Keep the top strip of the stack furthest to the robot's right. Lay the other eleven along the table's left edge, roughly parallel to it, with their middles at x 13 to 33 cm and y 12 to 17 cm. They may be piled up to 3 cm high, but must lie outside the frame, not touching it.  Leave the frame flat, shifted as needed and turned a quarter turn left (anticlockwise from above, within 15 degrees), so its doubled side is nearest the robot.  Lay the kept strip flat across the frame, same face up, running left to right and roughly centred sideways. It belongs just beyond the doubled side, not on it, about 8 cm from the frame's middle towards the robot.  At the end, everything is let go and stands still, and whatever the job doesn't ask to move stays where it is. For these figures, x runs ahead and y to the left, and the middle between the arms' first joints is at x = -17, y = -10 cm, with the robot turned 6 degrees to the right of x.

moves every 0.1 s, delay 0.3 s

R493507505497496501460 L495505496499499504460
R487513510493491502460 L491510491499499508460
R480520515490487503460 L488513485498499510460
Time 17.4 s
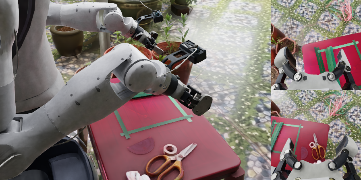C535 R544617401570558542550502413126e434609346 L530635515582556512516498401126e400592507

R478523516489485504460 L486515482498499512466
R486515510494491503460 L493507489499500507478
R487514510494492502474 L493507489499500506491
R481519515490487503489 L487513486498499511500
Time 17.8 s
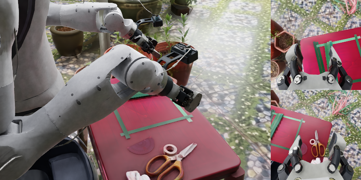C535 R538622405562565544562495421075e435609343 L525641512573567512518498402075e401592506

R476523518489484504500 L485516482498499513500
R477522518489485504500 L487514483498498512500
R487514510493491503500 L493508489499499507500
R487513511494491502500e513497493 L493509489499500507500
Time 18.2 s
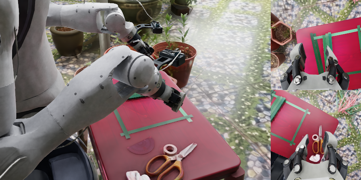C535 R531630410551573545574489434041e437608341 L520646506562577511520498402060e403593506

R482519514490487503500e517497493 L487514487498499511500
R476524518488484504500 L485517483498498513500
R477523518489485503500 L486516484498498513500
R487513510494491502500 L493509490499500507500
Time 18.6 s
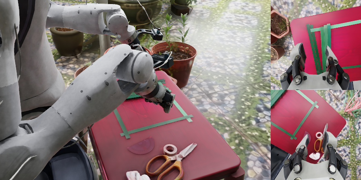C535 R524637415540581543584485448041e442608339 L515651501550586510522499402060e406593504

R487513511494491502500e515498500 L493509491499499507500
R482519514491487503500e521497504 L486514487498498511500
R477524517488484504500 L485516483498499513500
R478523517488485504500 L485516484498499513500
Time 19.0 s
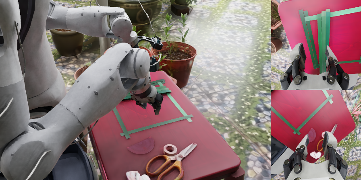C535 R516644421530587539593484466041e447607341 L510657496536593509524500403060e410593502

R487512512494491502500 L493509490499499507500
R487512511494491502500e517496505 L492510490499499507500e511495503
R482519514491487503500e523496511 L487514487498499511500e516494502
R488514510493491502500 L491509494500500508500
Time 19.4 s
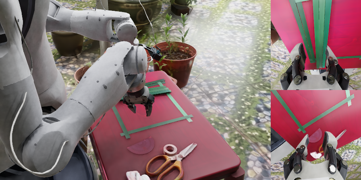C535 R508653427518594530598485487041e454607345 L504663490520598507526501404060e415593499

R487513510493491502500 L491509492499499508500
R482518514490487503500 L487514486498498511500
R478521517490486503500e535488516 L491510490499499507500
R486517512491488501500 L498502497e507494507
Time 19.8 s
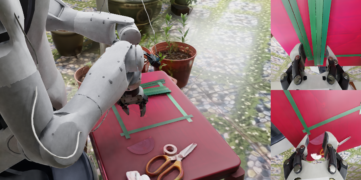C535 R502659431511597522599488502041e460606348 L499668486508600505528503404060e419592499

R489514509493490502500 Le506493511
R494507506496494501500e516492510 L502499505
R496506504496496500500e517491508 L501499501
R496507504496495500500 L501499501
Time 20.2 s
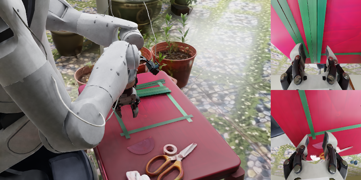C535 R494666436504599511598494521041e469603355 L496671482499600503529503404060e422591498

R494507505496495501500 Le505494508
R495505505497496501500 Le505493510
R496505504498497500500e516490507 L501500504
R496505503498497500500e519487506
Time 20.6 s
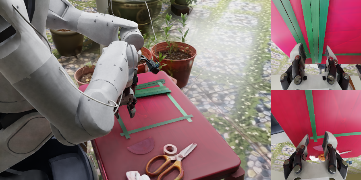C535 R491669438502600506596497528041e474600359 L496671483500600503529503404060e423590500

R500504501497496499500
R499504502497497500500
R498503503498498501500 Le506492510
Re511491503 Le505492509
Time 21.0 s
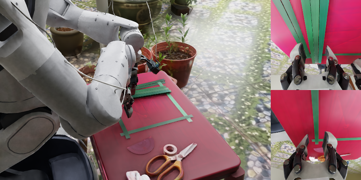C535 R489671440500600503595499533041e478597362 L497671483500600504528504404060e424588502

Re511492500 L500500504
R504499498
R502500499 L499500498
hold
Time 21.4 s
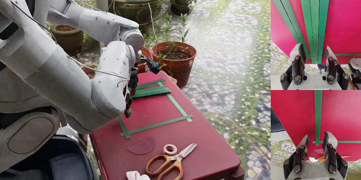C535 R487672441499600501594501535041e480596365 L497671484500600504528504404060e425587504

hold
hold
hold
hold
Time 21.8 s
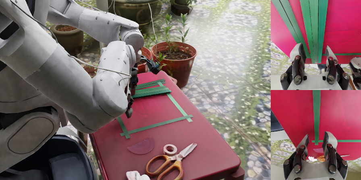C535 R488672441500600500594500535041e481595365 L497671483500600503528503404060e425587504

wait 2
R501504500 L501504499
R502509500 L502507499
R501510499 L501508497
R500508499e509492502 L501508497
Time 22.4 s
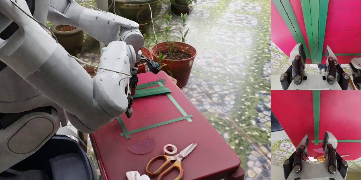C535 R488672441499600500594500535041e481595365 L497671484500600504529504404060e425587504

R499507500e511490502 L500508497e506497500
R504506498 L499508497e506496501
R501505499 L500505502
R500505500 L500505502
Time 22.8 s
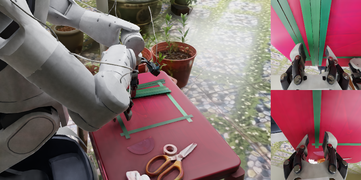C535 R488676441499600501594501534041e482594366 L497674483500600503529503404060e426587503

R500505500e507494502 L500505500
R499504499e507494502 L500503497
R502501499 L500501496
L500501497
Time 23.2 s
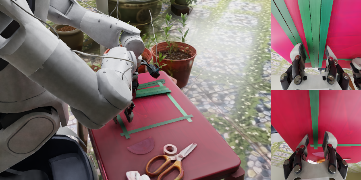C535 R489678441499600501594501534041e483593366 L497676484500600504529504404060e427586503

L500501497
L500500497
L500500498
hold
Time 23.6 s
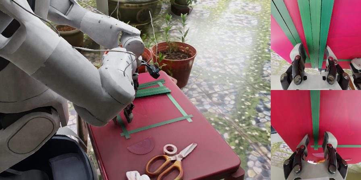C535 R489678441499600501594500535040e485591367 L497677484500600504529504404060e427586502

hold
L500501499
hold
hold
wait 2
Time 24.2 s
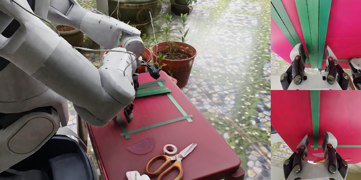C535 R489678441499600501594500535040e485591367 L497677483500600504529504404060e427586502

hold
L500502500
L500502500
hold
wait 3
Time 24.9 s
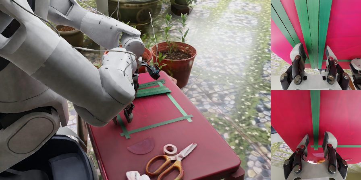C535 R489678441499600501594500535040e485591367 L497678483500600504529504404060e428586502

R500501499500499500460 L500498500500501501486
R500501499500499500460 L500496500500501501486
R500500499500500500475 L500497501500500500492
R500500500500500500489
R500500500500500500489 L500499502
R500500500500500500489
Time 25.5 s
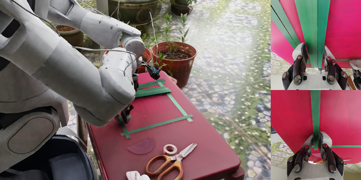C535 R489678441500600501594500535012e485591367 L497677483499600503528503404047e428586502

hold
hold
hold
hold
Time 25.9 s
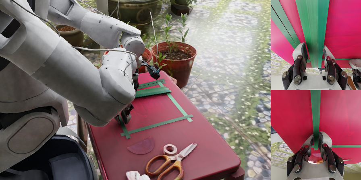C535 R489678441500600501594500535012e485591367 L497677483499600503528503404047e428586502

hold
R498500503 L497500505
R496500506 L495500511500499500500
R495499510 L492500516
R494499512500499500490 L491500518500498500500
R493499512e504493514 L491500518
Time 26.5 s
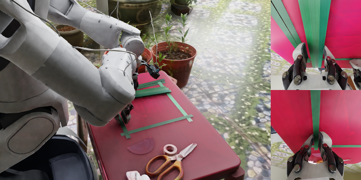C535 R489678441500600500594500535012e485591368 L497677484499600504528504404047e427586503

R493500512e505492515 L491500518
R496499512 L492500518500498500500
R496499512500499499490 L491500519e493494514
R495499512 L491500518e492493515
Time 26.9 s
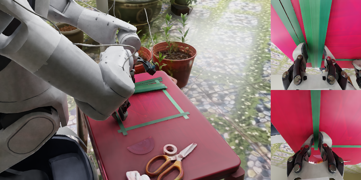C535 R486678446499600500593501536012e485591372 L493677491499600504530504405047e423585508

R495499513 L492500521501499500500
R495499513500499500490e501493515 L493499519
R494500512e502492515 L492500518500498499500
R497499512 L491500518
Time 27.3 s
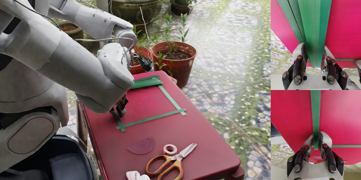C535 R484678450500600500593500537012e484590377 L489677499499600503533504406047e419584513

R496499512 L490500518500498500500
R497499508 L495500511
R497499507500499501490 L496500510
R497500508 L496500511
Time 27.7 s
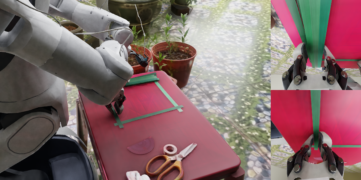C535 R481678455500600500593500538012e484588382 L485677506499600503535504406047e415583516

R496499509e501493511 L495500513
R498499505e504492508 L497500507
R501499504 L498500505500499500500
R500499504 L498500505
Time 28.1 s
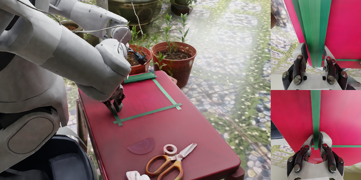C535 R480678458499600500593501538012e483587385 L483677511499600504536504407047e413582518

R499499505 L497500507e499495506
R499499506 L497500507e498495506
R498499506 L497499508501500500500
R498499504 L499499506
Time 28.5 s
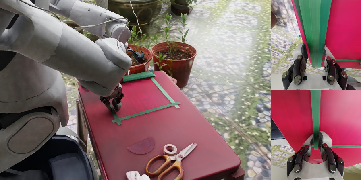C535 R479678459499600500592501538012e483586387 L482677513499600503537503407047e412581519

R499500503e502494505 L500500503
Re503494504
R502499501
hold
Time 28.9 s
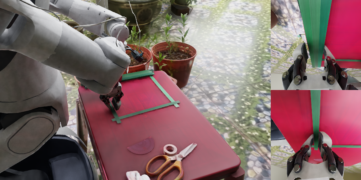C535 R478678461499600500592501538012e482585389 L481676516499600504537504407047e411580521

hold
R502499496499499500490
R504499492
R505500488
R505500487
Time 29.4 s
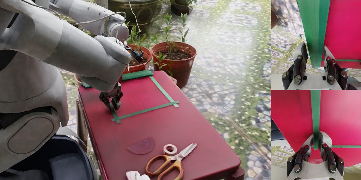C535 R478678461499600500592501538012e483584389 L481676516499600504537504407047e411580521

R504500487 L500500499
R504500487500500501490 L501500498
R504499487e510494491 L501500498
R505499487e510493491 L501500497
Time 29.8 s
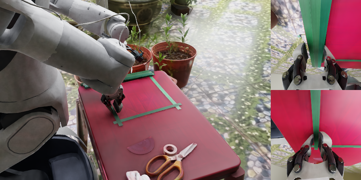C535 R480678456499600499592502539012e486584386 L481677516499600504537504407047e411580521

R506500487 L501500497
R505500487 L501500497
R504499488 L501500498
R504499490 L501500498
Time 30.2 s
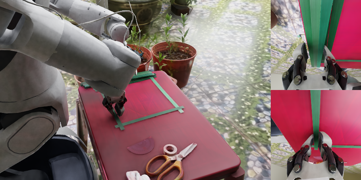C535 R482678451498600499592502539012e489583381 L481677515499600504537504407047e411580521

R503500492
R501500496
R501499496e504494500
R501499495e505493499
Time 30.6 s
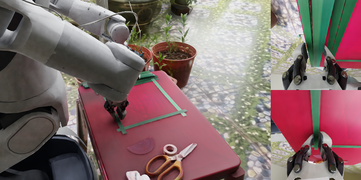C535 R484678446498600499592502539012e491582377 L481677515499600503537504407047e412580520

R504500492
R502500493
R501500495
hold
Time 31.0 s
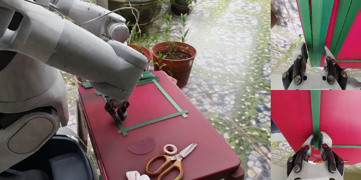C535 R485678444498600499592502539012e493581376 L481677515499600504537504407047e412580520

hold
hold
hold
hold
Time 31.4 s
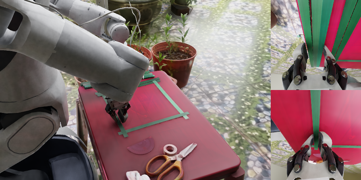C535 R486678442498600499592502539012e493580374 L481677515499600504537504407047e412580520

hold
R501495499 L500498500500499500512
R501490497499499500490 L500498500500499500512
R503486497 L500491500500500500507
R503484498 L500485501
R504482498501499500490 L495483500
R503482497501498500490 L490484498
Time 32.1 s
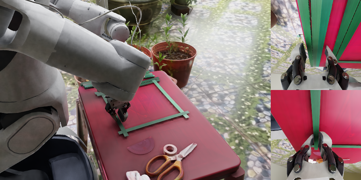C535 R486676441498600498592503540012e495579373 L481676514499600504537504407058e411580521

R502489499 L491492498
R501496501e504493502 L496498500
Re503495503 L498500501
L499500502
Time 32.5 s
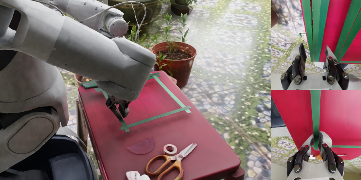C535 R487670440498600498591502541012e497576370 L479670513499600504537504407058e409578524

L499500502
L498500501
hold
hold
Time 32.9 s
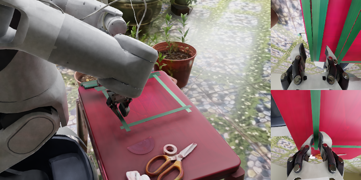C535 R488669440498600498591503541012e498575370 L479670513499600504537504407058e408578524

hold
hold
R505500496500495500490 L490500496499501500463
R511500492500489500490 L479501491499501499463
R517500488499486500490 L470502487499501500476
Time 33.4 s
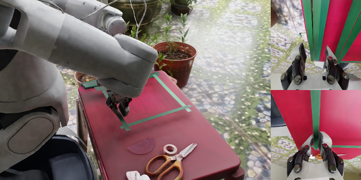C535 R487669440498600498591503541012e498574370 L479670513499600504537504407058e407577524

R520500487499484500490 L467502484499502500494
R515500491500489499490 L478502489
R516500491500490499490 L476502489
R517500491500485500490 L472501487499501500500
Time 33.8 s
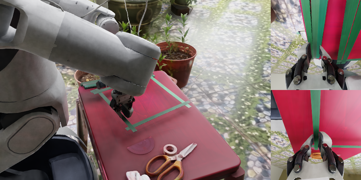C535 R491669438497600498582503557012e499572369 L470670510499600503536503407022e400577526

R515500492499490500490 L476502489
R516500493499490500490 L477502489
R518500493500485500490 L472501487499501499500
R515500493500490499490 L476501488
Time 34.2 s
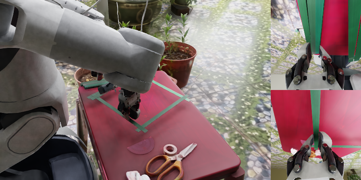C535 R497669435498600498571503571012e501569367 L459671505499600502535502406022e392575527

R515501494499490499490 L476501489
R517501495499485500490e505486506 L472501487499501499500
R515500496500490500490e506483507 L475502489
R517499496499489499490 L475502489
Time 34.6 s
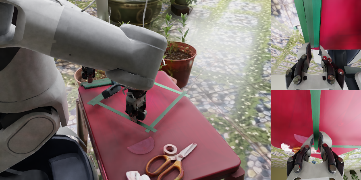C535 R503669433499600498557502582012e502567366 L450671501500600501534501406022e385573528

R519500497499485499490 L472501487500501500500
R514499497499490500490 L476502489
R514499498499489500490e504482513 L489501494e490500497
R518500501500484500490e503477519 L498500499e494502496
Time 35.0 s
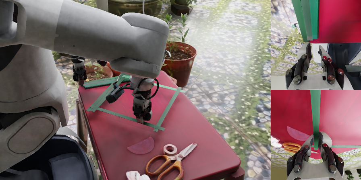C535 R509669432499600498540502592012e504562369 L440671496501600500533500406022e379571529

R525499500499482498490 L501500498
R523500500499483498490 L501500498
R519501503500483499490 L501500498
R518502504499482499490e495485527 L501500498
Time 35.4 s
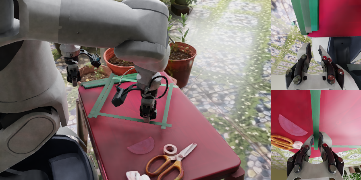C535 R514669433499600498520502598012e505556374 L435672495500600500533500406022e376570528

R518505506499482499490e492489530 L501500498
R519507506499482498490
R513505501499490498490
R508507501499493499490
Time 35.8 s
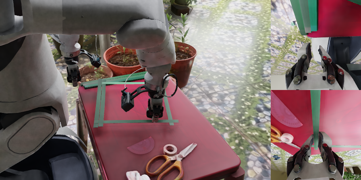C535 R520670436499600498493502600012e504552382 L435672494500600500533500406022e376570528

R505510504500491500490 Le495502496
R505509504500491500490 Le494503496
R504507502499493500490
R504507501499497499490
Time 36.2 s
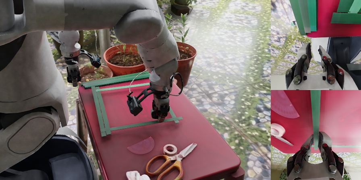C535 R525673438501600498475502597012e501552388 L436672494500600500533500405022e376570528

R502508500
R501508499
R501508500
R500505500
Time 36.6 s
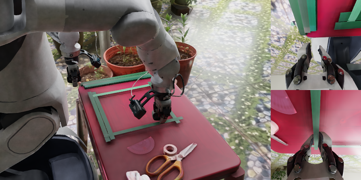C535 R526676439502600498468503595012e499555391 L436672494500600500533500406022e375571527

R500502499
hold
hold
R500500499500500500529 L501504501
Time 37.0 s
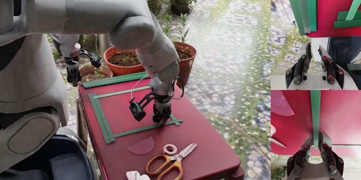C535 R526678439502600498468503595012e498557392 L436672494500600500533500406022e375571527

R500499499500500500529 L502507502
R500491499500500500522 L505509504
R501484500500500500505 L507509505
R503479492500504501500 L511506506
R503477484501508503500 L513503506
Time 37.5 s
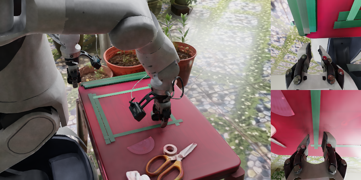C535 R526677439502600498467503595037e498556391 L436673494500600499533500405022e375572526

R505481473501511504500 L514501505
R505485469501513505500 L513501505
R503490473500512504500 L510501504
R504490473500512504500 L510500504
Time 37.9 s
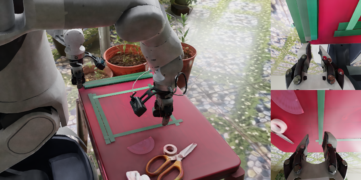C535 R527670434499600498475502597040e502549386 L440675496500600500533500406022e378575525

R503489471501513505500 L511500504
R505490473501511504500 L511500504
R504490473501511504500 L511500504e503505496
R503489470501514505500 L511501504e504505496
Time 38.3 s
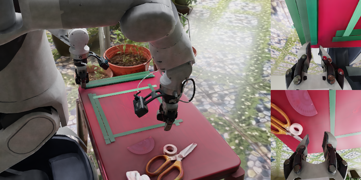C535 R529666422492600499493500600040e506545375 L444676497500600499533500406022e380576525

R504491472501512504500 L511501504
R504491472501511504500 L506500504
R503490472500512505500 L502500502
R504491472500512504500
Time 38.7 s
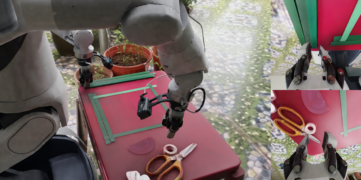C535 R531662410486599503511499599040e508541363 L448676498500600499532500405022e382578524

R502495485500506502500
R501496487500505502500
R501495487500506502500
R502495486500506502500
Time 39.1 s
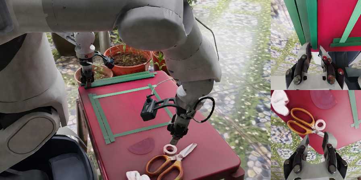C535 R532659400481598506526499597040e508539354 L449675499500600499533500405021e383578524

R501496489500504502500e499493497
R501497491500504501500e500493499
R502497491500503501500
R501497493500503501500
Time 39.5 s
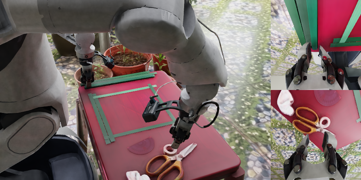C535 R533657395479597508533500594040e508538350 L449675499500600500533500405021e383578524

R501497493500503501500
R501497493500503501500
R500498495
R500499497
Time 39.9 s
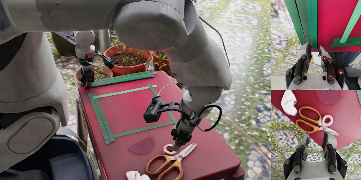C535 R533656392478597509537500593040e508536349 L449676499500600500533500405021e383578524

Re500497503
Re500497504
hold
hold
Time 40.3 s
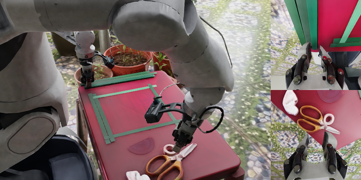C535 R534656390477597509539500592040e508536348 L449676499500600500533500405021e383578524

hold
L500500500499500500478
L500500500499500500478
L500500500500500500490
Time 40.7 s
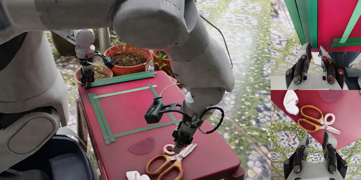C535 R534656390477597509539501592040e508535349 L449676499500600500533500405021e383578524

hold
hold
hold
hold
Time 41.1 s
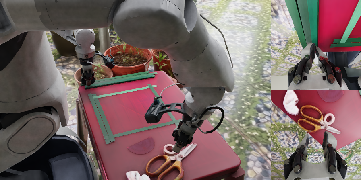C535 R534655390477597509539500592040e508535349 L450676499500600499533499406000e383578524

hold
L500497500
L500493500
L499488500
L500485501
L500490501
L501497501
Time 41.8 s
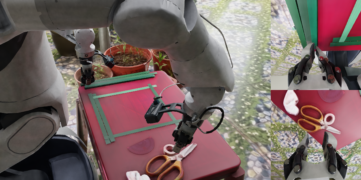C535 R534656390477597509539501592040e508535349 L449674499500600499533499405000e383577524

hold
hold
L494503498500500500521
L488506497500500500521
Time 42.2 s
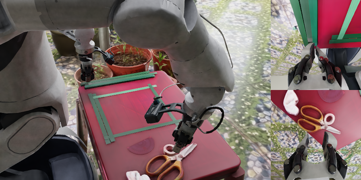C535 R534656390477597509539501592040e508535349 L449671499500600500532499405000e382576525

L483509495500500500515
L480511494
L484510496
L489508498
L501504501
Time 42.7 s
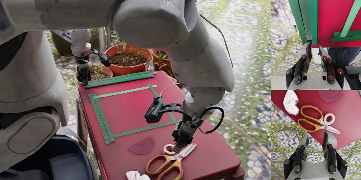C535 R534656390477597509539501592040e508535349 L445673498501600500533499405020e380576525

L509502503
L514500503
L513500503
L510500502
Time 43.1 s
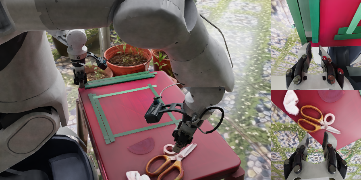C535 R534656390477597509539501592040e508535349 L442676497500600500533500406020e378576524

L506500501
L506500501
L507501501
L508500502
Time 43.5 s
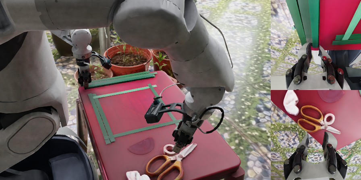C535 R534656390477597509539501592040e508535349 L446676499500600500533499406020e381577524

L508500502
L506500501
L503500500
hold
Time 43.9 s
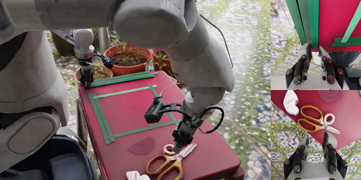C535 R534656390477597509539501592040e508535349 L449676499500600499533499406020e383578524

hold
hold
L501501499
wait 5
L500500500500500500479
L500500500500500500479
L499501499500500500489
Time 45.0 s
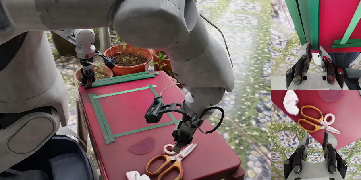C535 R534656390477597509539501592040e508535349 L450676500501600500533499406020e383578524

L499500500500500500489
L500500500500500500489
hold
hold
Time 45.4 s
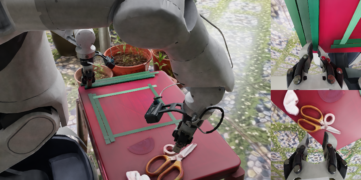C535 R534656390477597509539501592040e508535349 L450676499501600500533499405012e383578524

L500497500
L500493500
L500488501
L500484502
L501489502
L501496502
L500499502
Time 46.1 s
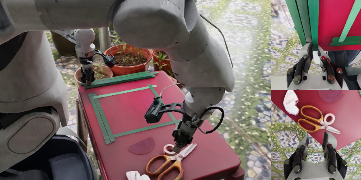C535 R534656390477597509539501592040e508535349 L450673499500600499532499405012e383577524

L500499502
hold
hold
hold
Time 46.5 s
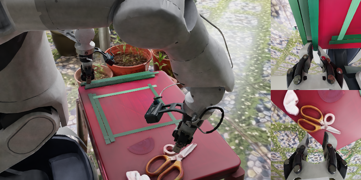C535 R534656390477597509539501592040e508535349 L450672499501600499532499405012e383576525

hold
L502500499500506500490
L505500497500511500490
L507500496500516500490
L508500495500519500490
L509501495500519500490
L509501494500519500490
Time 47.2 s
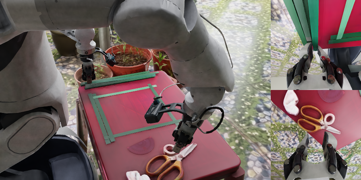C535 R534656390477597509539501592040e508535349 L451671498501600499522499402012e384576526

L509501494500519500490
L509501494500519500490
L509501494500519500490
L509500493500520500490
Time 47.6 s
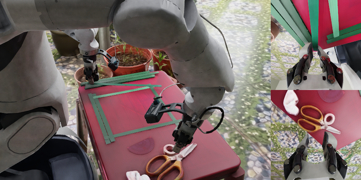C535 R534656390477597509539501592040e508535349 L454671497500600499494499400012e389576527

L509500493500520500490
L510501494500519500490
L509501494500519500490
L509501494500519500490
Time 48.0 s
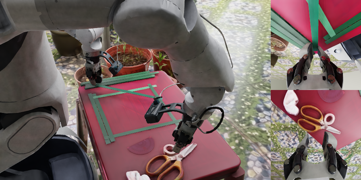C535 R534656390477597509539501592040e508535349 L457671495500600499465499406012e394576527

L509501494500519500490
L510501494500519499490e515497502
L510503493500519499490e516497501
L509505494500520500490
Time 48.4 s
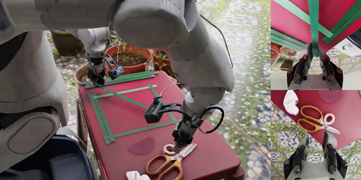C535 R534656390477597509539501592040e508535349 L460671493499600499441499420012e398576527

L509505493500520500490
L509505494500519500490
L506503495500511500490
L505504496500509500490
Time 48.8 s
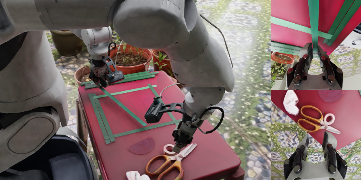C535 R534656390477597509539501592040e508535349 L464672491499600499420499440012e404575527

L505505496500513500490
L505504496500511500490
L503505497500505500490
L502507497
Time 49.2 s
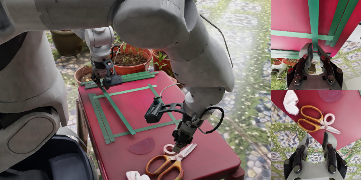C535 R534656390477597509539501592040e508535349 L466674490499600500410499456012e407575526

L500508498
L500505498
L499503498
L499502497
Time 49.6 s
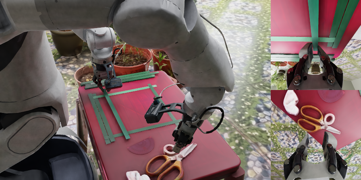C535 R534656390477597509539501592040e508535349 L467676489499600500408499462012e409576525

L499501497
L499501497
L499501498
L499501498
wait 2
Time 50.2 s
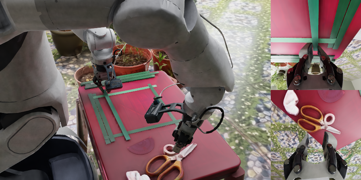C535 R534656390477597509539501592040e508535349 L467677489499600500407499462012e409576525

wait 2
L500500500500500500521
L500499500500500500521
L500488501500500500515
L500478501
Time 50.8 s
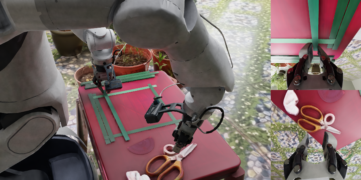C535 R534656390477597509539501592040e508535349 L467677489499600500407499463014e409576525

L501467506
L500461509
L499460513
L498460514
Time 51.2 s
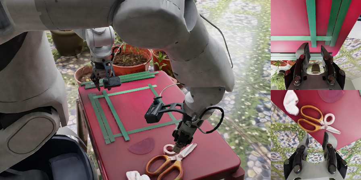C535 R534656390477597509539501592040e508535349 L466672488498600499407498463031e408574527

L500476510
L502491504
L501498501
L501499501
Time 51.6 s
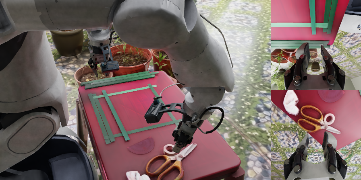C535 R534656390477597509539501592040e508535349 L465657493498600499407498463031e404567533

L500499502
L500499502
hold
hold
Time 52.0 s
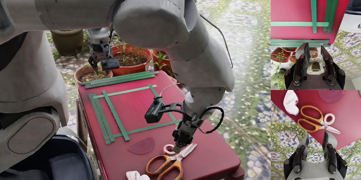C535 R534656390477597509539501592040e508535349 L465656493499600499407499463031e404566533

hold
hold
hold
hold
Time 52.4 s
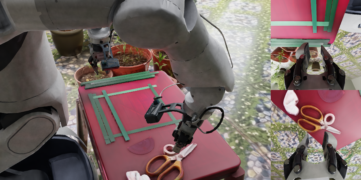C535 R534656390477597509539501592040e508535349 L465656493499600500407499463031e404566533

hold
hold
hold
hold
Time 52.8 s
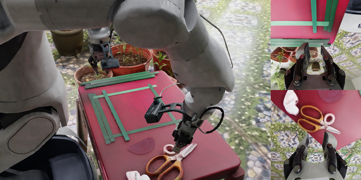C535 R534656390477597509539501592040e508535349 L465656493499600500407499463031e404566533

hold
hold
hold
hold
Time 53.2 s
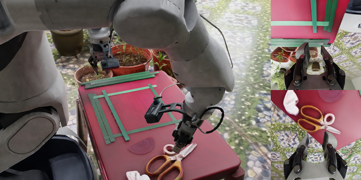C535 R534656390477597509539501592040e508535349 L465656493499600500407499463031e404566533

done
